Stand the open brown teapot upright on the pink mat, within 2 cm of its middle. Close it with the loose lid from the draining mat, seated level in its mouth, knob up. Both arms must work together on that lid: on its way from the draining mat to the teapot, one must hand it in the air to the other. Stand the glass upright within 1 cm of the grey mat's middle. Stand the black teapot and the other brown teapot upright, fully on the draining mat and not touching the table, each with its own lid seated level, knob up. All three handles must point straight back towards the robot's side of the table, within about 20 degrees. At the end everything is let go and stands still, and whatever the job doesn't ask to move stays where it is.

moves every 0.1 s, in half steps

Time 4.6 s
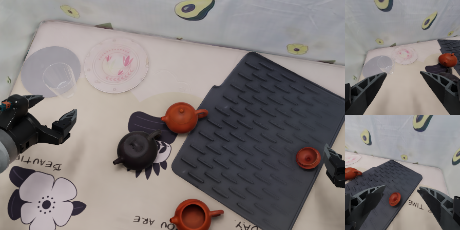C567 R594664307490556582599502510080e566653189 L444668332533559574592499460079e434652208

L490508504504500499500
L481516509508498497500
L460536516515496492500
L445550523523496490500
L441556521519494491500
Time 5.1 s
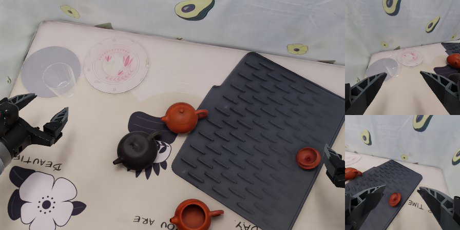C567 R594664307490556582599502510080e566653189 L436674336535546582592501460079e438653208

L448548520517494489500
L464532514513496492500
L475524508507496495500
L488508504
L496502501
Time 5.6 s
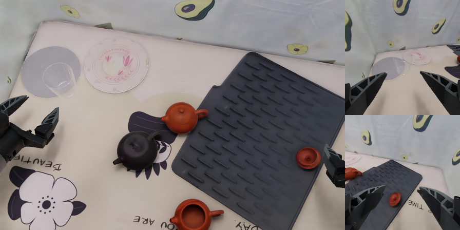C567 R594664307490556582599502510080e566653189 L430680339534538586593500463079e439655210

hold
hold
L506506513
L512512526
L526522549
L532528566
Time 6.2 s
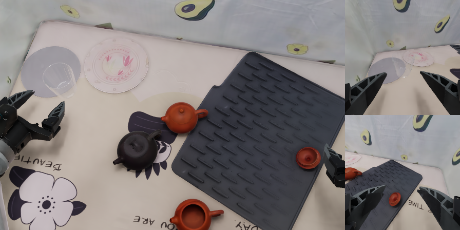C567 R594664307490556582599502510080e566653189 L433684345534537586593500464079e440657215

L533528568
L528526564
L519518546
L512510528
L504506514
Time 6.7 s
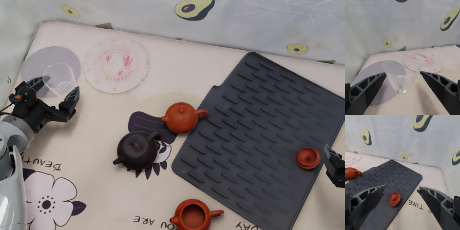C567 R594664307490556582599502510080e566653189 L438688357534537586593499463079e441659225

L501502506
hold
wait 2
L500500500500500502494
L500500500500500500494
L502500500500502500488
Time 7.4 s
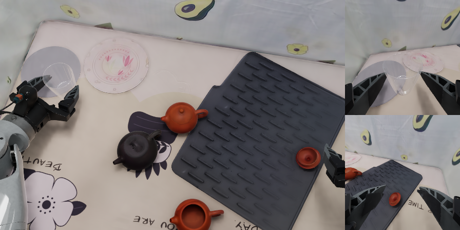C567 R594664307490556582599502510080e566653189 L438689357534537586593500463072e440659226

L500500500500500500488
L500500500500500500488
L500500500500500500488
L502500500500500500494
L502500500500500500494
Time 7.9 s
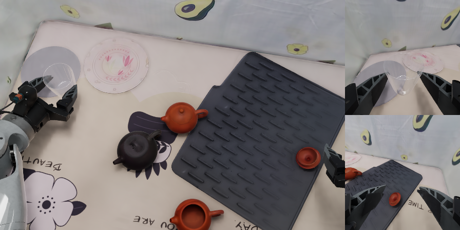C567 R594664307490556582599502510080e566653189 L438689357534537586593500463066e440659226

L500490500500500500494
L498478502500500500504
L478476526500486500500
L453482548500472500500
L447486561502466500500
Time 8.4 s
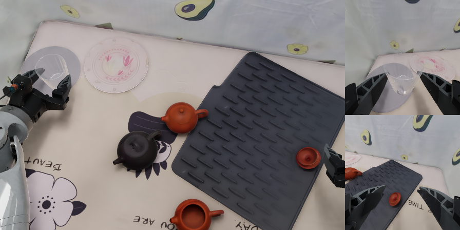C567 R594664307490556582599502510080e566653189 L432685364523538590597500475066e443660229

L445494565502464500500
L461506549502472500500
L475514532502482498500
L488518516500492498500
L495512507
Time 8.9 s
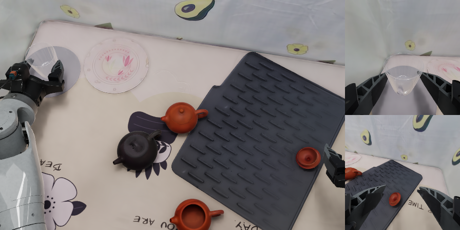C567 R594664307490556582599502510080e566653189 L424688372507538592600500493066e448662237

L498506500
hold
L498502500500500500514
L498500500500500500514
L498500500500500500509
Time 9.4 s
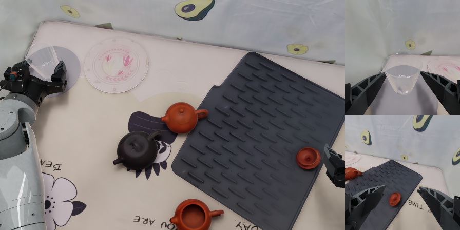C567 R594664307490556582599502510080e566653189 L424689373507538592600500493078e448662237

hold
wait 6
R494502501500494500500 L498494486
R488504502500488498500 L498488474
R472508504501472496500 L495476444
R458514506501458496500 L498468421
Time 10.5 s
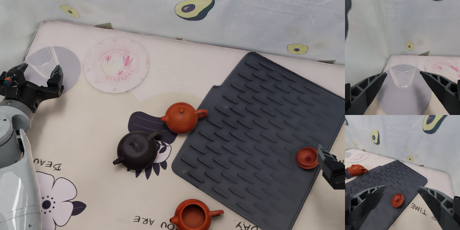C567 R589665308479555581597500525080e571652189 L424685365507537593600500493078e448661231

R454520503499448496500 L494468420
R448520502499442494500 L495470430
R449520500499442494492 L496478450
R447520498499440494492 L497488468
R448520494499440494488 L500496484
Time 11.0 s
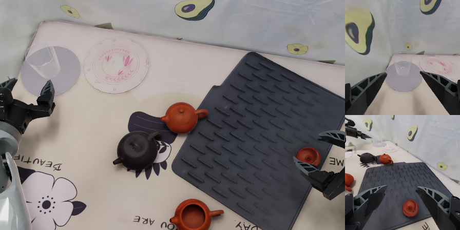C567 R575670307443557559570496571071e590646195 L422679352507537593600500493078e450660219

R450518492501438494492 L501500494
R452518489499438494487e580458558
R451518487499440494490e579452567
R455522481497438492485
R454520479497438494490
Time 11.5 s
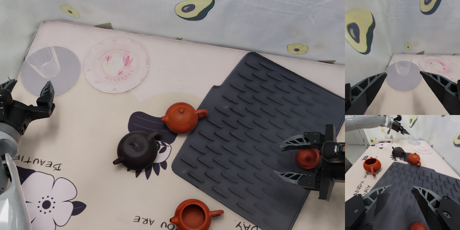C567 R561675302422560519519495598050e606638212 L422679352507537593600500493078e450659219

R455516481499440494488e527478585
R455516481499440494492e530468586
R458518474499438494490
R458516474499438494494
R459518472499438494494
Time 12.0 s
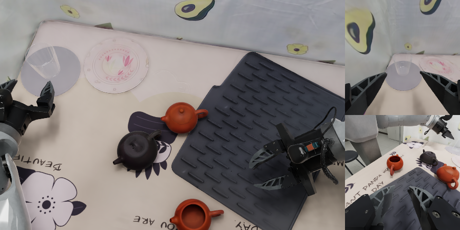C567 R548680294426562474464496593035e612629234 L423679352507537592600500493078e450659219

R463518471499438492500
R467516473499444492500
R470514474499448494500
R474512478499456494500
R479510483499462494500
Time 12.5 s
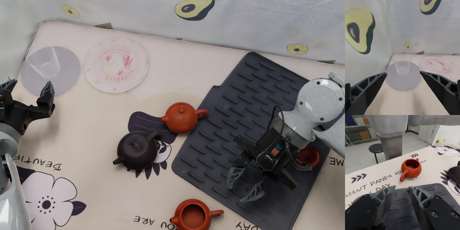C567 R539684286448564443426499567033e609617257 L423679352507537592600500493078e450659219

R486506490500474498500
R493504495500484498500
R498502498500494498500
hold
hold
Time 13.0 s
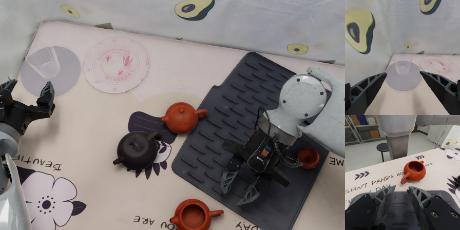C567 R538685285454564438420500559033e606614263 L423679352507537592600500493078e450659219

hold
R495510491
R487520482
R478532465
R471542456e499496504
R476534461e498486510
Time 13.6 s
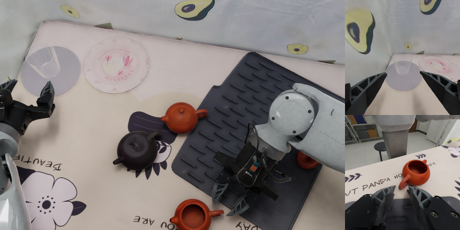C567 R533692279453564439420500560033e606614263 L423679352507537592600500493078e450659219

R492520473
R495506491
R497502496
hold
hold
hold
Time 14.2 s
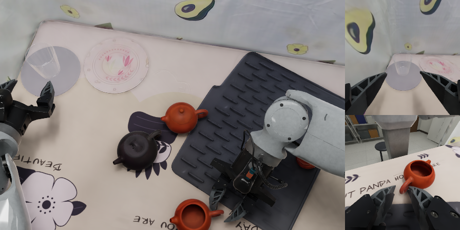C567 R532693277454564438420500560033e606614263 L423679352507537592600500493078e450659219

R500502498500500500468
R500502498500500500468
R500500498500500500482
R500500498500500500491
R500500498500500500491
R500500500500500500491
R500488500
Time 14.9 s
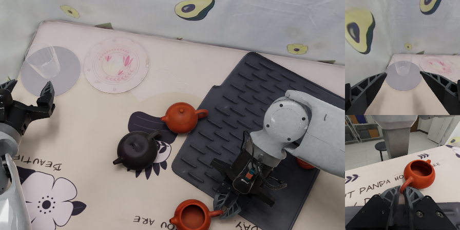C567 R532693277454564438420500560010e606613263 L423679352507537592600500493078e450659219

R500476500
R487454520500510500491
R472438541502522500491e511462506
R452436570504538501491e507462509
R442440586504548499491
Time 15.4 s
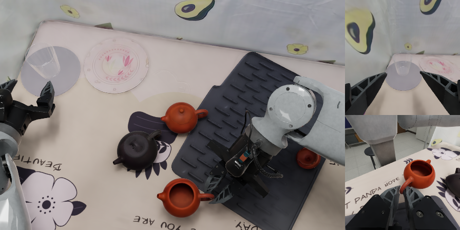C567 R524681286442564449435501576010e608608264 L423679352507537592600500493078e450659219

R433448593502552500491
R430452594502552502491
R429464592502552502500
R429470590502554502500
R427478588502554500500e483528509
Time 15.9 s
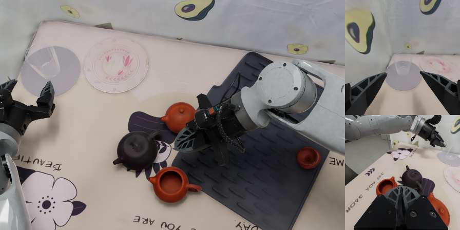C567 R506672311425565485481500598000e607607266 L423679352507537592600500493078e450659219

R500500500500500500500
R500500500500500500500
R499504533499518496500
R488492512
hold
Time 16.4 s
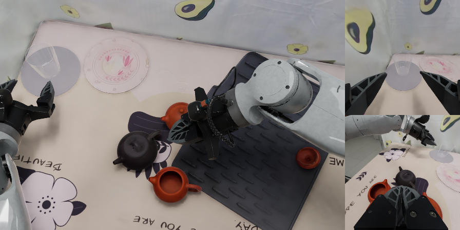C567 R505672314425565489486500599000e606609266 L423679352507537592600500493078e450659219

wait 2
R509504493500500502514
R520510483501498504506
R547526464499496508508
R567538447496494513505
R583550437494496513515
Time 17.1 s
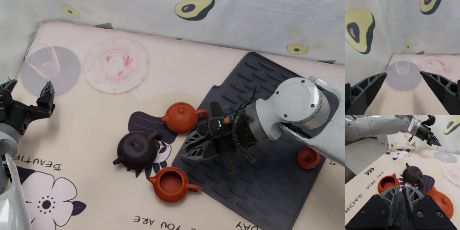C567 R512676307421560486482499598011e611610259 L423679352507537592600500493078e450659219

R587552432494494515511
R574544442496496513512e525518441
R562538456495498509507e517516453
R538522472497498507506
R528518484
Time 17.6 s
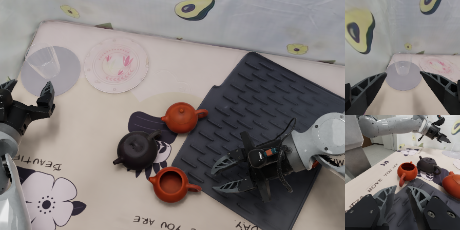C567 R529685294416550481477500597029e617613246 L423679352507537592600500493078e450659219

R513508492
R508504497
hold
hold
R490508498
R475516494500498502500
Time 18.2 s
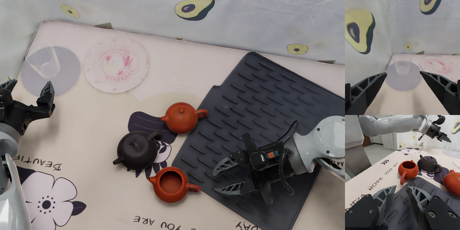C567 R529687293416550481478499597029e616614246 L423679352507537592600500493078e450659219

R453526487
R443534487
R455526487
R470516488
R487508496
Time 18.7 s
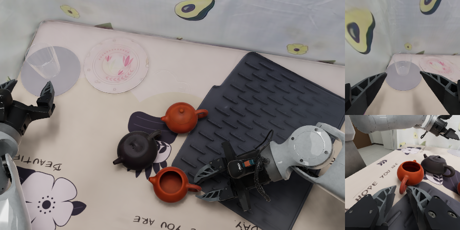C567 R519692291415550480477499597029e613618249 L423679352507537592600500493078e450659219

R493502497
hold
hold
R498500500500500500471
R498500500500500500471
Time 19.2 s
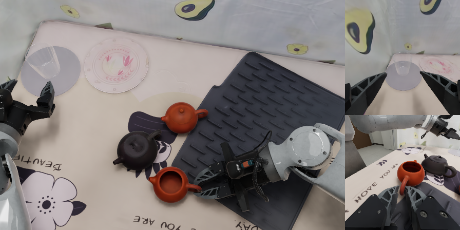C567 R519693290415550480477499597013e613618249 L423679352507537592600500493078e450659219

R498500500500500500484
R500500500500500500492
R500500500500500500492
R500500500500500500492
R500488500
R500476500
R493448505500504500492
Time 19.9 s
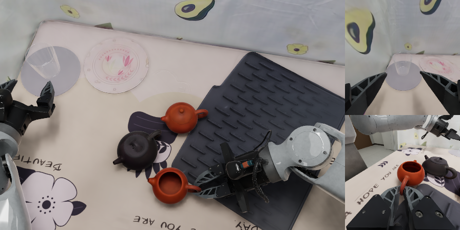C567 R518690290416550480477501597009e614617248 L423679352507537592600500493078e450659219

R483424511502508500492
R461408522504520501492
R446402533502528502492
R434428555502538502492
R427456578504548501492e485530506
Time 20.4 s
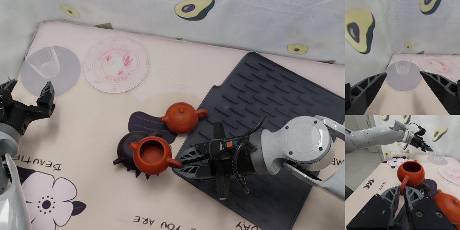C567 R507672301414551505505500600009e616614247 L423679352507537592600500493078e450659219

R426486584500552502492e470554515
R424500585499552504492
R428512586501550504492
R429516588501550504492
R431522592498552502492
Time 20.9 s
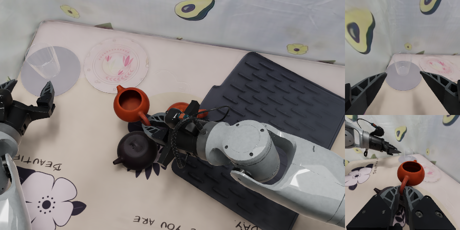C567 R490674325427550546553499585009e602630254 L423679352507537592600500493078e450659219

R429522592498550502492
R429522592499550504492e376586521
R431526592499552504492e358580514
R431530590499552504492
R433532591498550502492
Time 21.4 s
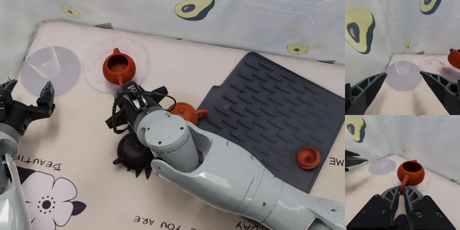C567 R476680348453550573583499555009e573646259 L423679352507537592600500493078e450659219

R442532582498544502492
R450532570498540502492
R470538543498524500492
R485544519498510500492
R502534510e479502493
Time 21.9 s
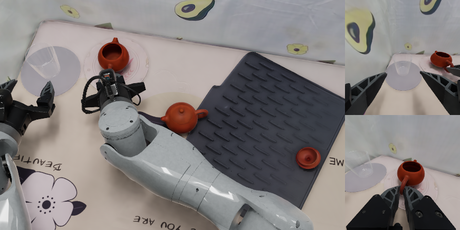C567 R466690362474550583596500530009e546646263 L423679352507537592600500493078e450659219

R500522502
R500510500
R502504502
R502500502500500500522
R502500502500500500522
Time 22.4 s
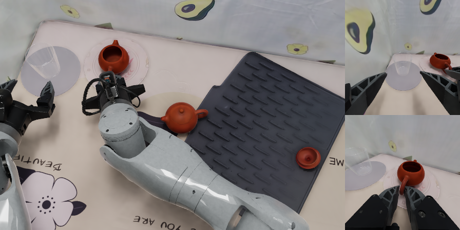C567 R465692362474550583596500529021e544647262 L423679352507537592600500493078e450659219

R502500502500500500516
hold
hold
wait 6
R502492490
R505484481
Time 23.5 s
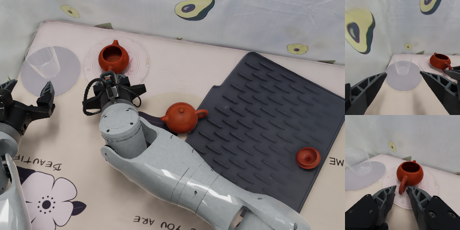C567 R466691361475550583596500529029e547647262 L423679352507537592600500493078e450659219

R518464457500496500500
R529448439500494498500
R562446458498472488500
R589448484497452480500
R621452510499448478500
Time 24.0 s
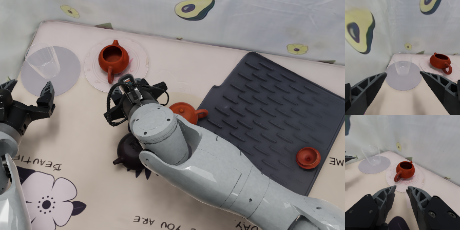C567 R480681352459556572584493553029e570645261 L423679352507537592600500493078e450659219

R615456509499446478500e646418528
R614468505497446478505e627404523
R609476499493444483505
R611484499493444483506
R613494497491446483500
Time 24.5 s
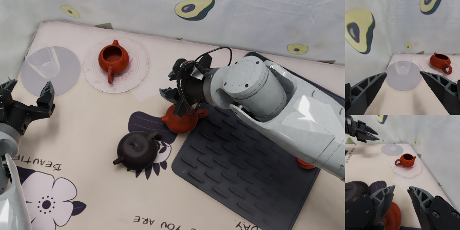C567 R505675348436567538542489590036e597622267 L423679352507537592600500493078e450659219

R606506490492446487500
R601514486491444491500
R592524480489448496500e491482518
R582528479490454498500e475500522
R557528479490462502500
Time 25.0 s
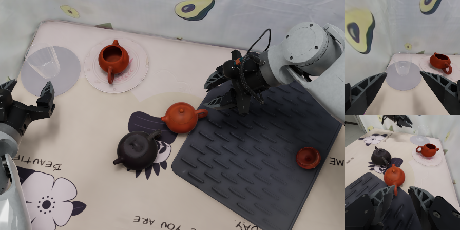C567 R527679341430571498493496600037e599613271 L423679352507537592600500493078e450659219

R544528483492470501500
R527520490496480501500
R516514496498488500500
R506506497
hold
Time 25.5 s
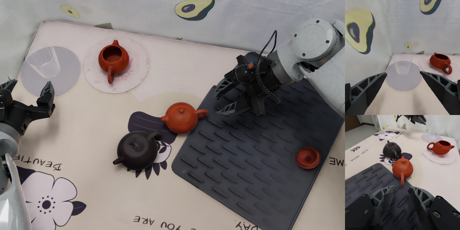C567 R533683339431571486480499598037e594614275 L423679352507537592600500493078e450659219

hold
hold
R488510498
R477520497
R464536491
R455550487
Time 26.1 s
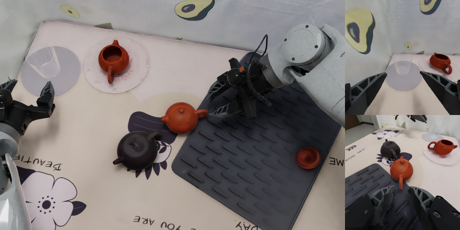C567 R528687339431571487480498598037e592616275 L423679352507537592600500493078e450659219

R464542487
R476528490
R491512497
R495506497
hold
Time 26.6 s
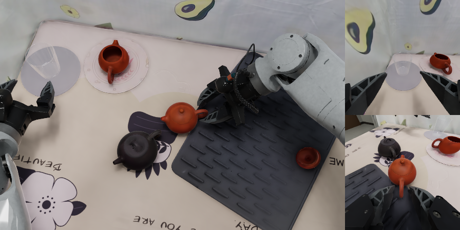C567 R524692337431571486479499598037e589618276 L423679352507537592600500493078e450659219

hold
hold
hold
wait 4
R500500500500500500463
R500500500500500500463
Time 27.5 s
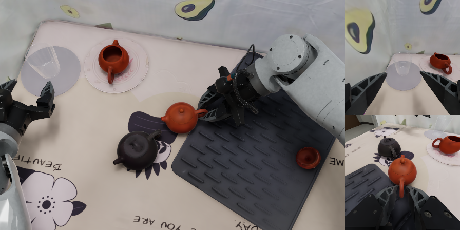C567 R524692337431571486480499598016e589618276 L423679352507537592600500493078e450659219

R500500500500500500478
R500500500500500500493
R500500500500500500493
R500500500500500500493
R500488500
R500476500
R511464504500514500493
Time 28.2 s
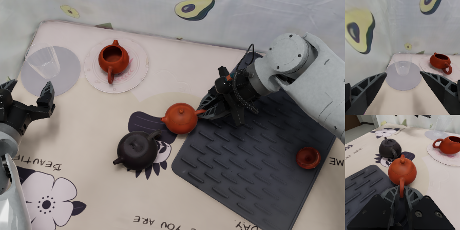C567 R523690337431571487482500598009e591618274 L423679352507537592600500493078e450659219

R520456509500528502493
R530470510502542502493
R534486509502550502493
R536496500500552502493
R535496503498552502493
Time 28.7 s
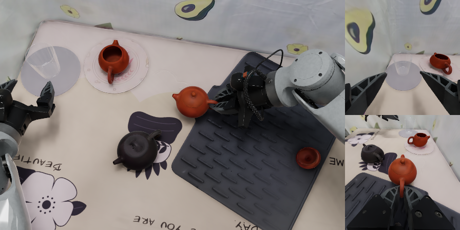C567 R532686340432571517524499597009e606617261 L423679352507537592600500493078e450659219

R535494503498552502493
R535494503500554500493
R535494501500554500493e524526434
R533496501500552502493e515532437
R533496501501554504493
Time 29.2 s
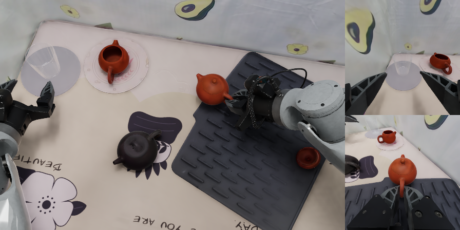C567 R541685343449571549569499572009e613622246 L423679352507537592600500493078e450659219

R535498501500554502493
R533496501500552502493
R533496503500554502493
R531496505500554502493
R527496504500552502493
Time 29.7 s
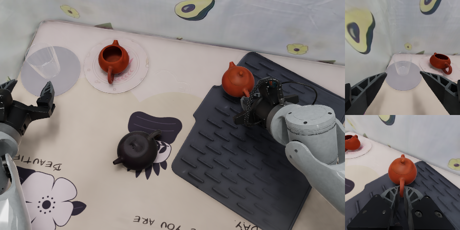C567 R552685344480571568596499529009e610631238 L423679352507537592600500493078e450659219

R527496504500552502493e459558484
R527494506501552504493e450562490
R523500505501548504493
R521502505501544504492
R511520504501526504492
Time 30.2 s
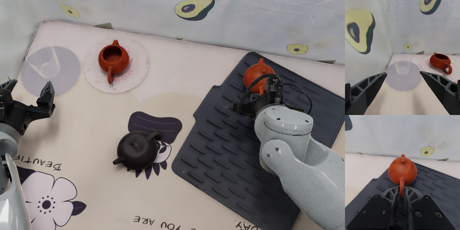C567 R559685345509571570599500487009e599643236 L423679352507537592600500493078e450659219

R507536503500512502493
R508534499500506500493
R500522500
R500508502
hold
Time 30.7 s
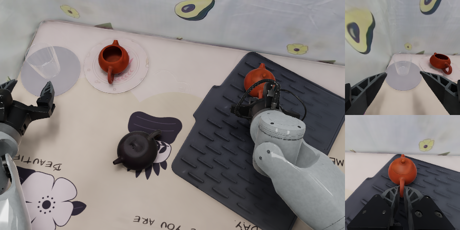C567 R560691345512570570599500483009e597645236 L423679352507537592600500493078e450659219

R502500502500500500533
R502500502500500500533
R502500502500500500524
R500498502500500500506
R500498502
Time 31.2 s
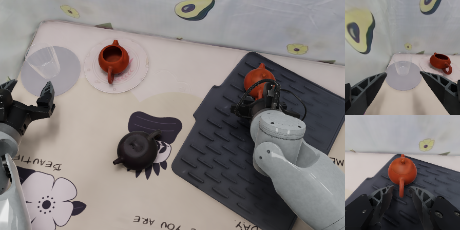C567 R560691346512570570599500483040e598644236 L423679352507537592600500493078e450659218

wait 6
R498490490 L514498496500504502500
R497480482 L527498494498508502500
R496450464 L562498484498520502500
R496428450 L590496478498530502500
R512396472504498499500 L613496472497538505500
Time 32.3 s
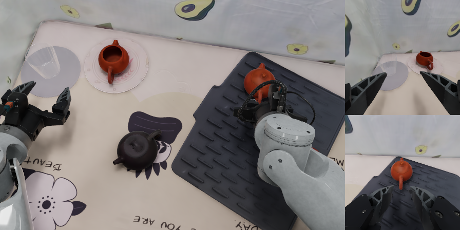C567 R560680338512571569599500483040e600643233 L437678348521539590597501477078e448658215

R530380497504496501500 L627494470497542507500
R545364517508496501500e528470514 L633494467497544507500
R548362523510496498500e532460523 L634496465497544507500
R546370521508496499500 L634498465497544507500
R546376521508496499500 L636498465497546505500
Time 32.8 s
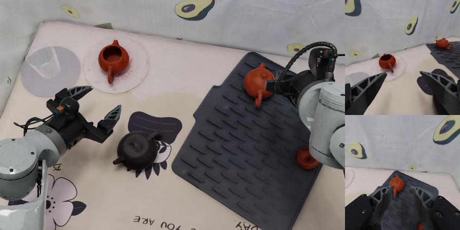C567 R569649341507570571599502488040e608634237 L471677340551543574581504441078e441656213

R537398519508498499500 L637498467497546505500
R528420514506498499500e539436516 L635498469497544507500
R520446509e540434508 L637498467497544507500
R524460508 L637500467497546505500
R509480505 L635502467497546505500
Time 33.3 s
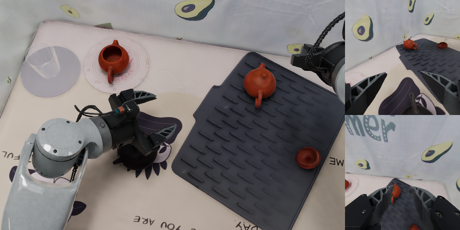C567 R575634343506567574599502490040e615622240 L505678331574549547551505414078e436658225

R502494502e518468497 L633504467497544505500
Re521462493 L633504467499544504500
R506498499 L633506467499544506500
L633508467497546507500
L635506467497546505500
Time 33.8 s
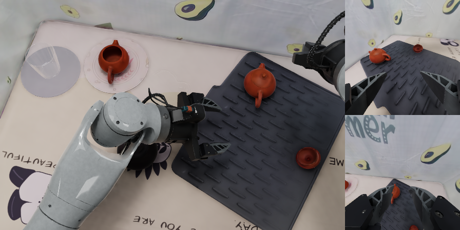C567 R575633343507567574599501490040e617618240 L539679322584553513513503401078e443659248

Re513470494 L631508470499544504500
Re517464493 L631510470499544506500
R506496499 L621512471497540507500
L611510475497536507500
L592512480499532504500
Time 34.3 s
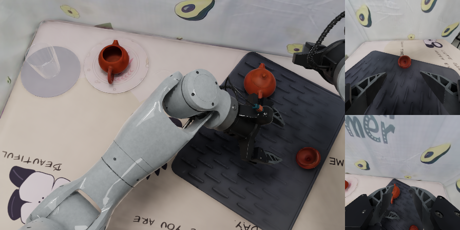C567 R575633343507567574599501490040e619614239 L570682314581556481477501403078e462654269

L578510482499526504500
Re510476496 L549510488499516504500
Re510476496 L529504493500510502500
L510504500
L504502499
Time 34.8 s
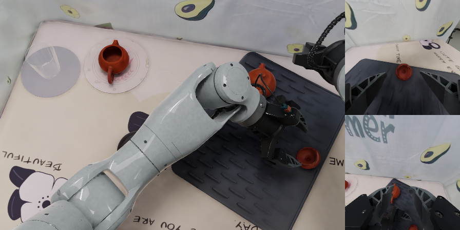C567 R575633343507567574599501490040e620611239 L580683312577557472466500406078e472649275

hold
hold
hold
hold
hold
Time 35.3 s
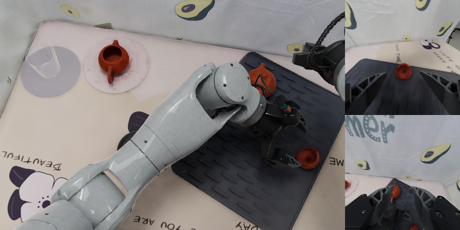C567 R575633343507567574599501490040e620611239 L580683312577557472466500406078e472649275

hold
hold
L508512497
L517526491
L528544486502498500500
L534558483
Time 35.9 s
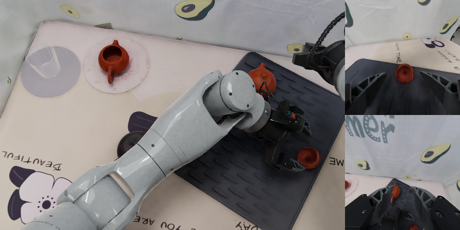C567 R575633343507567574599502490040e620611239 L584689310578557474467501406078e475648274

L526548484
L515532492
L506514497
hold
hold
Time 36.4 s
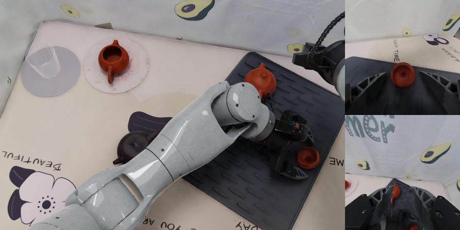C567 R575633343507567574599502490040e620611239 L587695308577557473467501406078e478648273

hold
L500500502500500500460
L500500502500500500460
L500500502500500500460
L500498500500500500460
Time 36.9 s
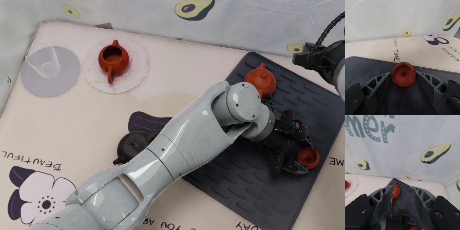C567 R575633343507567574599502490040e620611239 L587695308577557473467500406055e478648273

L500498500500500500460
L500500500500500500460
R491502509501502506500 L500488500
R481504521500502512500 L500474500
R463510536498504527500 L487446508505500493490
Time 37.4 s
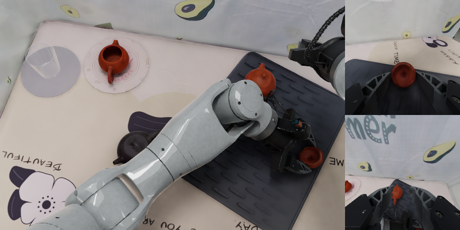C567 R572634346503568573599509488040e619613241 L587690308578557473466501406055e476649273

R450512544496506539500 L470426517510498488490
R441514537493502550500 L438422534518496473490
R440512530492500556500 L414424544524496460490
R451516510489498558496 L395438553526494458490
R457518495487496559500 L396436550527492455490
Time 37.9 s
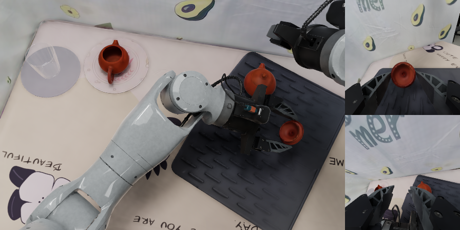C567 R556637352468566568584553488038e615619244 L569671318592535484473529408055e459655267

R467518481487494557495 L397436552527492455490
R469518472487492557500 L395438553526492458490
R472522466484492555500 L395438555526492458490
R472522464484490555500 L395438553526494458490
R470522464484490555500e489534467 L402446549524494462490
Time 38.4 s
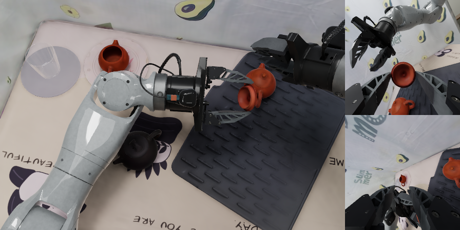C567 R546638345434548557551585487035e616622236 L546654329600500492494556417055e447657262

R472522464482492555500e486538472 L410452548523492466490
R470520466484492553500 L431464537516494473490
R475522467485492549500 L446472531511496480490
R478518473486492541500 L461480522510498486490
R482516478489494532500 L467482519508496489490
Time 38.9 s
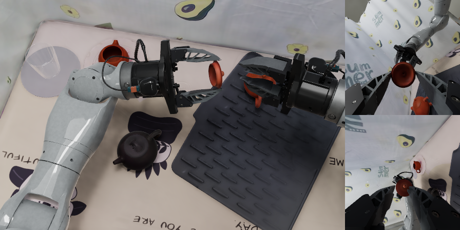C567 R538641336413518546507597477035e612631230 L529644337597476494512568427055e444655265

R490510485493496521500 L481490511503498493490e483492509
R492512489494498513500 L493500505e483494507
R497506496497500505500
R500506498
hold
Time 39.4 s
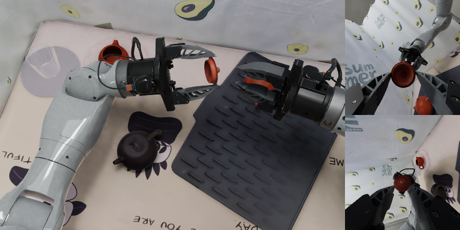C567 R536642334411512544500597474035e611633230 L528643338597475494514568428055e442655266

hold
hold
hold
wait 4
R487502508
R474502518500498502500
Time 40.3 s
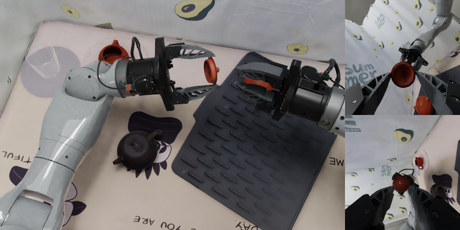C567 R535643335411512544500596474035e610633230 L527643338597475494514568428055e442655266

R457500525
R452498528
R460496516
R475496508
R488498502500498500466
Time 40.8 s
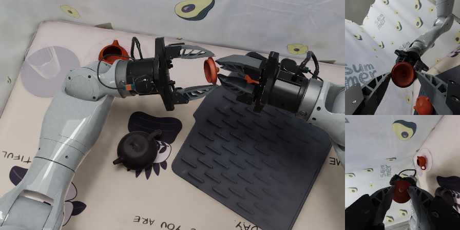C567 R527643339411511544500596474028e605637236 L527643338597475495514568428055e442655266

R494496501500498502466
R496496501500498500480
R496496499500498500491
R496496499502500500491
R496498499502500502491
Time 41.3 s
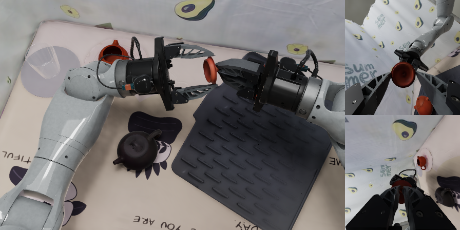C567 R527643340411511543500597474010e605637236 L527643339597474495514568428055e442655266

R498498498
Re505494503
Re505494503
hold
hold
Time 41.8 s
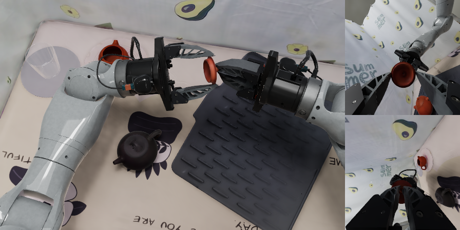C567 R527643340411511543499597474010e606637236 L527643339597475495514568428055e442655266

hold
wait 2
L502500500500500500520
L502500500500500500520
L502500498500500500517
hold
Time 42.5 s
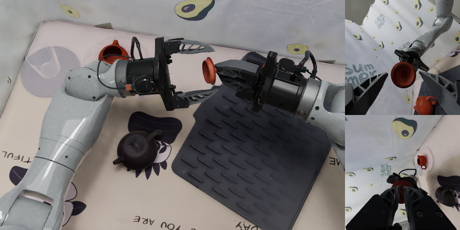C567 R526643339410511543499597474010e606637237 L527643338597475494514568428074e442655266

hold
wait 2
R513500504 L486504502
R526500508 L474506502
R519512521506496487491 L439516499496494503500
R505522532514492476491 L414520495490490504500
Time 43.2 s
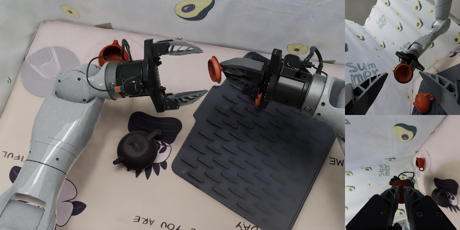C567 R529645342410515541506597478010e605636240 L520644338597474497515566427074e437654261

R465524538525488466491 L391518476475474508500
R435528538530484459491 L384512457461462512500
R419524537532480457491e465490574 L380514442457458513500
R419524541534480456491e467478576 L379512440459458512500
R419528541533480454491 L388512442462462514500
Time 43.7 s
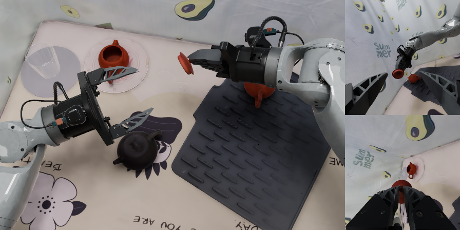C567 R513654352415540536545589509010e596634256 L490648329592489537538541417074e418650227

R417528539531482455491 L395510447464464514500
R417526537531482455491 L417506458471470511500
R417526537533480454491e454458572 L434506468479478507500
R417528537533480454491e450450572 L454502479486484504500
R423532538533480450491 L467500485488488504500
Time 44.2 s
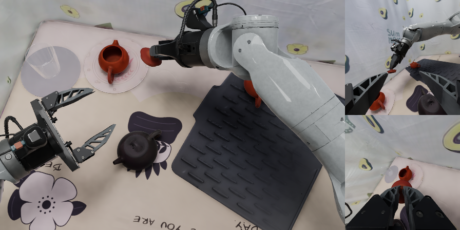C567 R493662362432562539573554542010e583627273 L472649321582506557554526420074e414640205

R419530537531480453491 L485498492494494501500
R419530537531482455491 L495498497
R425528536530484457491
R430528533528484459491
R447534526521486468491
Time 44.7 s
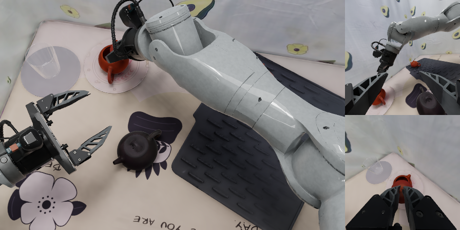C567 R474669371451573548577510563010e563618285 L471649320581507558555525420074e415638202

R462544518514490476491
R486540512508498487491
R494528503
R504518501e498494502
R504512499e500492502
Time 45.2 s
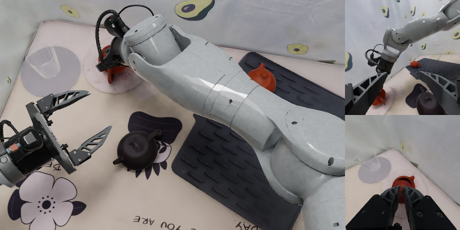C567 R470676372455574550576502565010e555617286 L471649320581507558555525420074e415638202

R507502505
R505500505
R505502503
R504502501
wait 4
R498504502
R495504505
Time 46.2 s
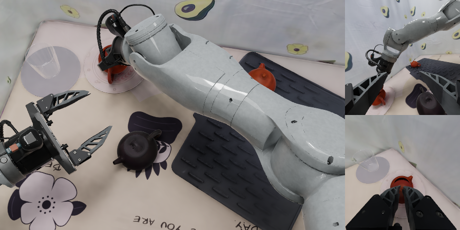C567 R471677373456574551576501565010e555616287 L471649320581507558555525420074e415638202

R495504505
R493502505
R493502507
R491502507
R495502505
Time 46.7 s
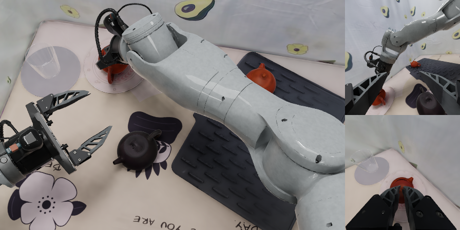C567 R469678375456574551576501565010e552615287 L471649320581507558555525420074e415638202

R495502505
R493502505
R491502507
R495500505
R497502505
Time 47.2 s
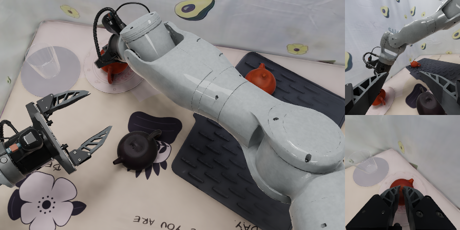C567 R468679376456574551576501565010e549615287 L471649320581507558555525420074e415638202

R495504505
R493504507
R495500505
R496502503
R496506501
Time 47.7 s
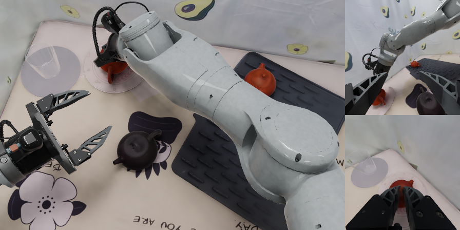C567 R468679377456574551576501565010e546614287 L471649320581507558555525420074e415638202

R496508499
R498510498
R498514498
R498512498
R499516494
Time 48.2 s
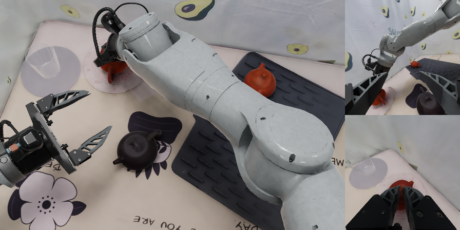C567 R467680378456573552576500565010e545615287 L471649320581507558555525420074e415638202

R500500500500500500491
hold
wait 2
R502496498
R503490495
R511484482
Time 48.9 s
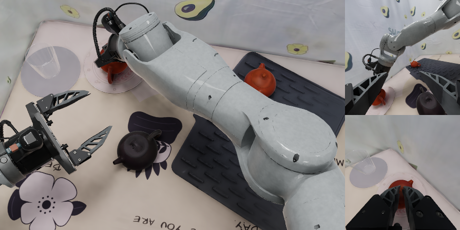C567 R468679377457574552577500564010e547615287 L471649320581507558555525420074e415638202

R516478471498498500491
R512484474
R507490483
R502496490
R499498496
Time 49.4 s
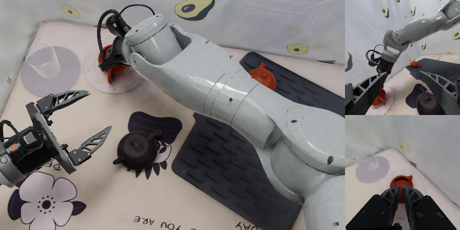C567 R471677373456574551576500565010e555616287 L471649320581507558555525420074e415638202

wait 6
R496502501
R493504505
R495504505
R497504507
R495504507
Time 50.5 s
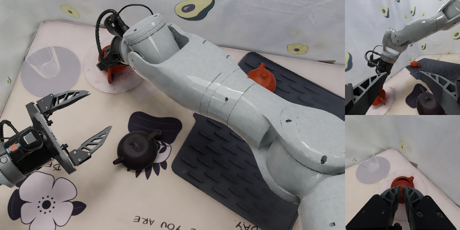C567 R470677373456574550576501565010e553616287 L471649320581507558555525420074e415638202

R493502509
R497500507
R497500509
R495502509
R493502509
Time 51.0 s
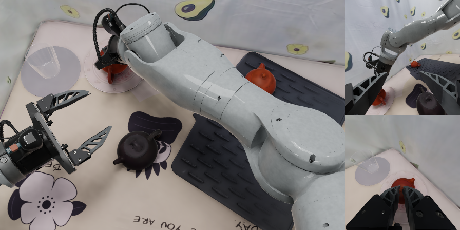C567 R468678375456574550576501565010e550615287 L471649320581507558555525420074e415638202

R497500507
R497500507
R497502509
R495504509
R497506509
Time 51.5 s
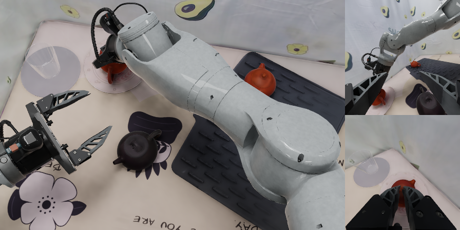C567 R467679376456574550576501565010e547615287 L471649320581507558555525420074e415638202

R499506504
R501506504
R500510502
R502512502
R502512500
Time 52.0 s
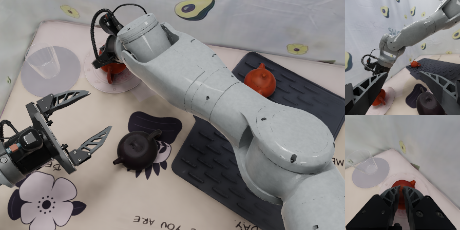C567 R466680377455574551576501565010e545615286 L471649320581507558555525420074e415638202

R500500500
R500500500500500500491
R502500500
hold
hold
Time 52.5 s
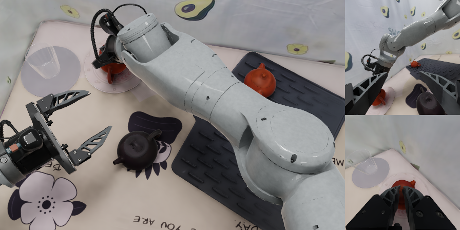C567 R466680377455574551576501565010e545615286 L471649320581507558555525420074e415638202

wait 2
R502498500
R502498502499500496491
R504498501
R504498501
R505500503
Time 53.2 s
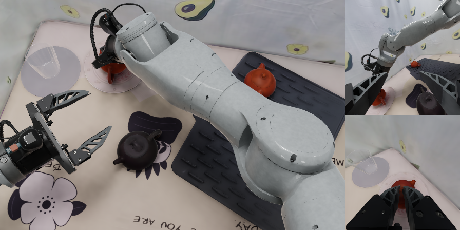C567 R466680377456574550576501565010e545614287 L471649320581507558555525420074e415638202

R505500503
R504498501
R502498502
hold
hold
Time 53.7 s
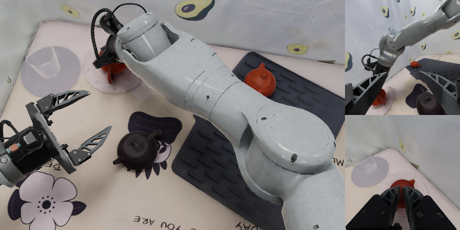C567 R467680377456575550576500565010e545614287 L471649320581507558555525420074e415638202

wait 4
R500502500
R500504500
R500506500
R500508500
R500510500
R500510498
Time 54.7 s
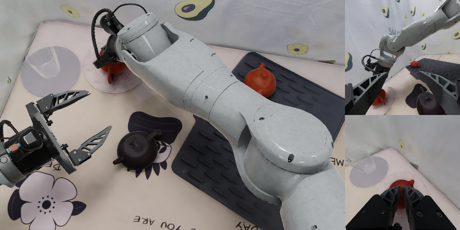C567 R467681377457574551576500565010e545614286 L471649320581507558555525420074e415638202

R500510498
R500510498
R500512498
R500512498
R500510498
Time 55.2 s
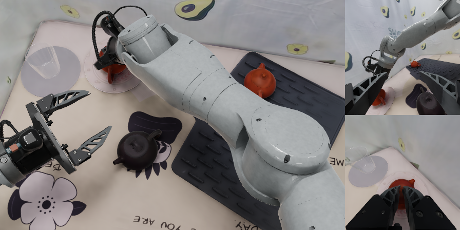C567 R467682377456574551576500565010e544615286 L471649320581507558555525420074e415638202

R500500500
hold
hold
hold
hold
R500502500500500500521
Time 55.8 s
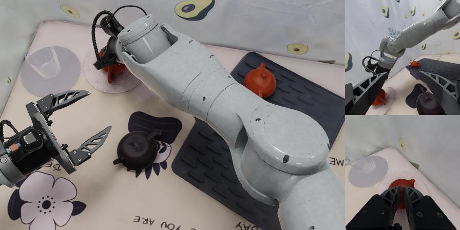C567 R467682377456574551576500565012e544615286 L471649320581507558555525420074e415638202

R500502500500500500521
R500500500500500500516
hold
hold
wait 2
R505490493
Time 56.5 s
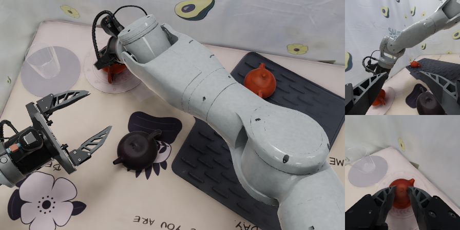C567 R467682377457575551576500565030e545615286 L471649320581507558555525420074e415638202

R510480488
R519464481
R524452474
R517458479
R510470488
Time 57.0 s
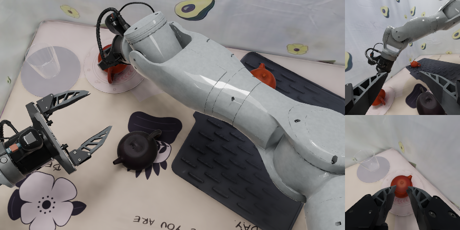C567 R471674372457575551576500565030e556615287 L471649320581507558555525420074e415638202

R505486493
R502494500
hold
hold
R507500491500490500500
R513502482500480498500
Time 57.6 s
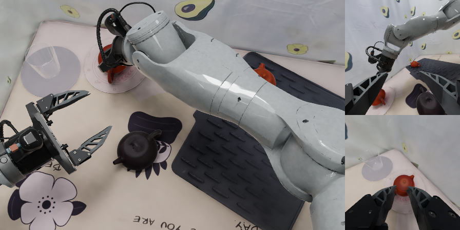C567 R472673370454575548572501569030e559614287 L471649320581507558555525420074e415638202

R528506473501472496500
R531506465501464496500
R541510453501452494500
R548512446501444492500
R554514443500442490505
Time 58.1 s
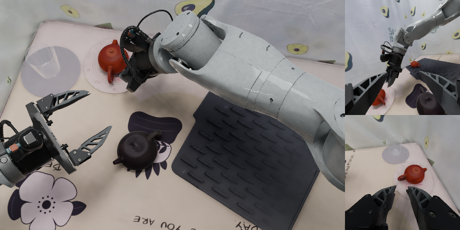C567 R478676358441576528542499591030e571607287 L471649320581507558555525420074e415638202

R554514443502440490505
R552514443502440490505
R554514445500442490500
R554514445501442492500e506492499
R552514445501442492500e500500500
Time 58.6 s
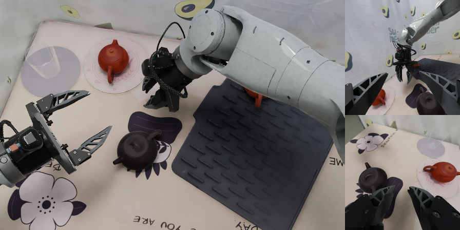C567 R492679340442581490480497598036e574600288 L471649320581507558555525420074e415638202

R544512447499446494500
R541514449499448492500
R531510463501462494500
R522506474501474496500
R519504477499478496500
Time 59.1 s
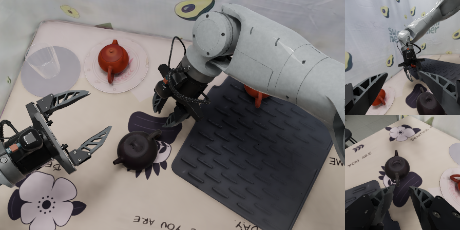C567 R500682329453583470445499584036e573599288 L471649320581507558555525420074e415638202

R515504481499480496500
R507502491500488498500
hold
hold
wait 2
R495514497
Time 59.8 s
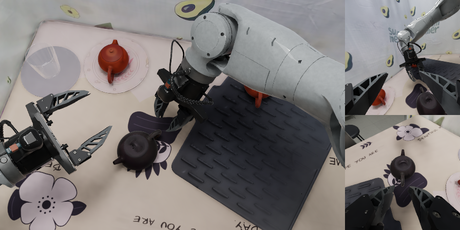C567 R501682327456584467439500580036e572600289 L471649320581507558555525420074e415638202

R487528494500498500500
R477546483
R472556476
R478546477
R485532484
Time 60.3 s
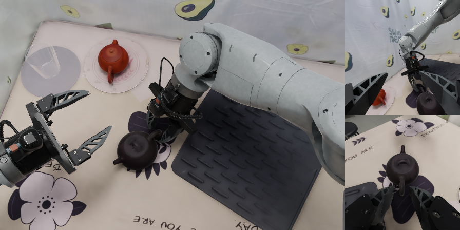C567 R496692323457584466439500579036e568604289 L471649320581507558555525420074e415638202

R493514495
R498506498
hold
hold
hold
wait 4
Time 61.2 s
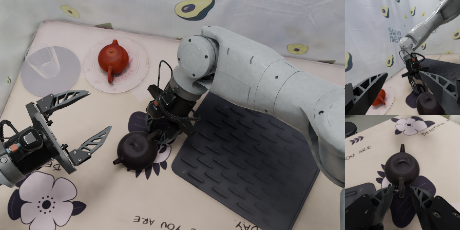C567 R496693323457584466439500579036e567605289 L471649320581507558555525420074e415638202

R500500500500498500464
R500500500500498500464
R500500498500500500478
R500500498500500500490
R500500500500500500491
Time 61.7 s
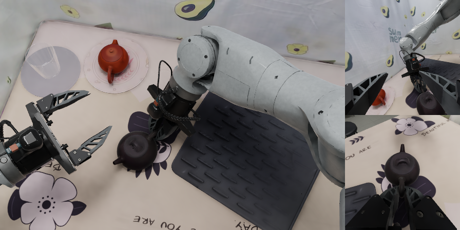C567 R495693323457584466438500579011e568605288 L471649320581507558555525420074e415638202

R500500500500500500491
R502488500
R502476500
R512462500502514500491
R522454499502528502491
R540464496500542502491
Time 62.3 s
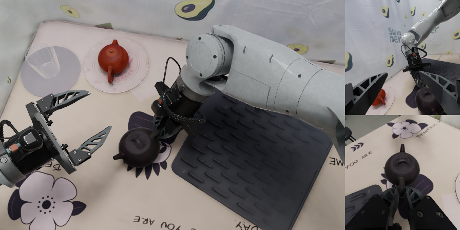C567 R499688322453584473451500587011e578601286 L471649320581507558555525420074e415638202

R545478493500552502491
R551486488500554502491
R549486488500554502491e595514437
R547486489500556502491e585522432
R542488485498556502491
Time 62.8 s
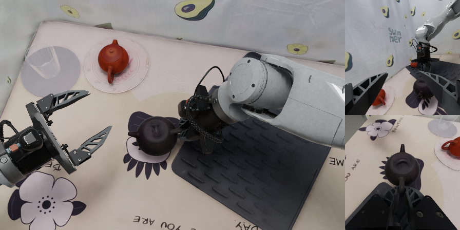C567 R512685321446584501501500600011e601602272 L471649320581507558555525420074e415638202

R542490485498554502491
R541490488500554502491
R541492488500554502491
R540492486500554502491e538538429
R540494486500554502491e530540433
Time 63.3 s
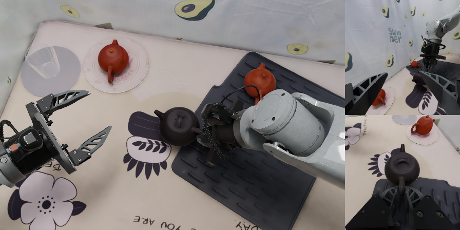C567 R523683320454584528550499586011e613608256 L471649320581507558555525420074e415638202

R536496484498554502491
R536498486498554502491
R535496489500554502491
R533500489500556502491
R529500489500556502491
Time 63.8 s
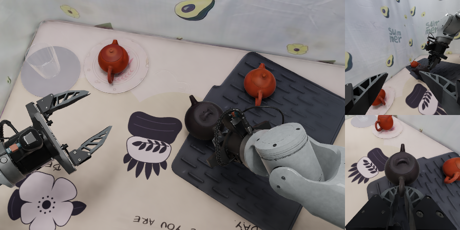C567 R534683318474584548587499549010e616616245 L471649320581507558555525420074e415638202

R525504490498554502491
R521504493498552502491
R517506493500552502491
R514506496500554502491
R509510495498548502491
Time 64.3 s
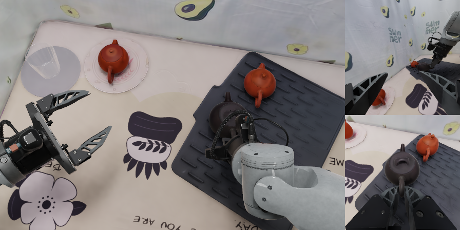C567 R541685316500584555600500501010e611624246 L471649320581507558555525420074e415638202

R506512497500542502491
R506528499500528500491
R500540500500512500491
R502534500
R500524498
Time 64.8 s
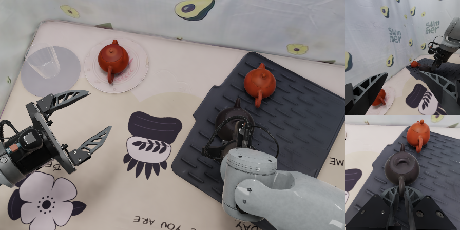C567 R542692316509584554599500483010e607630247 L471649320581507558555525420074e415638202

R500510500
hold
R500502500500500500531
R500502500498500500531
R500502500498502500523
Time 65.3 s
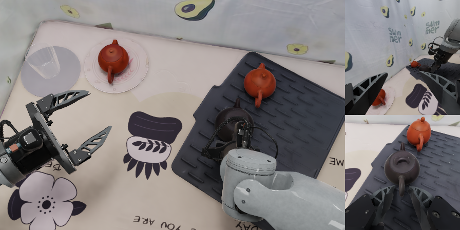C567 R542693316509584554599500483037e606630247 L471649320581507558555525420074e415638202

R500498502500500500505
hold
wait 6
R499488494
R498476486
R494452477502500500505
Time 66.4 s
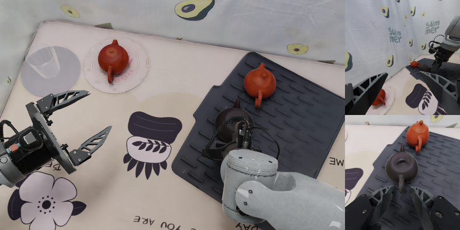C567 R542689314510584553599500483041e607629248 L471649320581507558555525420074e415638202

R493434467502500500505
R492440475500500502522
R494452487500500502520
R500466498502500500526
R503472506504498497517
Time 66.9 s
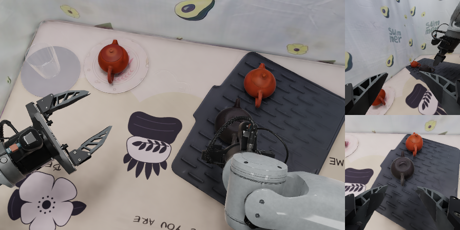C567 R541677309509584553598501483074e610621252 L471649320581507558555525420074e415638202

R502488502502500500509
R502496502
hold
hold
hold
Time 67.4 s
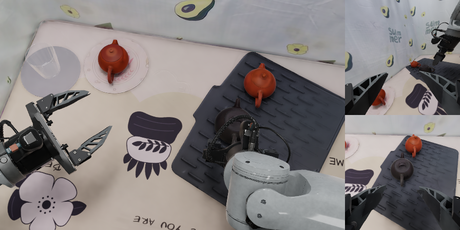C567 R541676309509584554598501483078e610619253 L471649320581507558555525420074e415638202

hold
hold
hold
hold
hold
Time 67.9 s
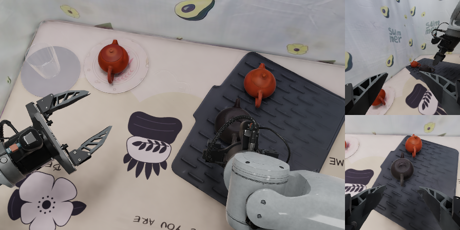C567 R541676309509584554598501483078e610619253 L471649320581507558555525420074e415638202

hold
hold
hold
hold
hold
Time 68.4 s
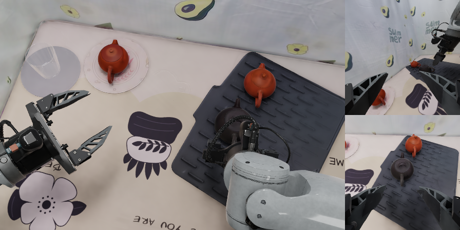C567 R541676309509584554598501483078e610619253 L471649320581507558555525420074e415638202

done
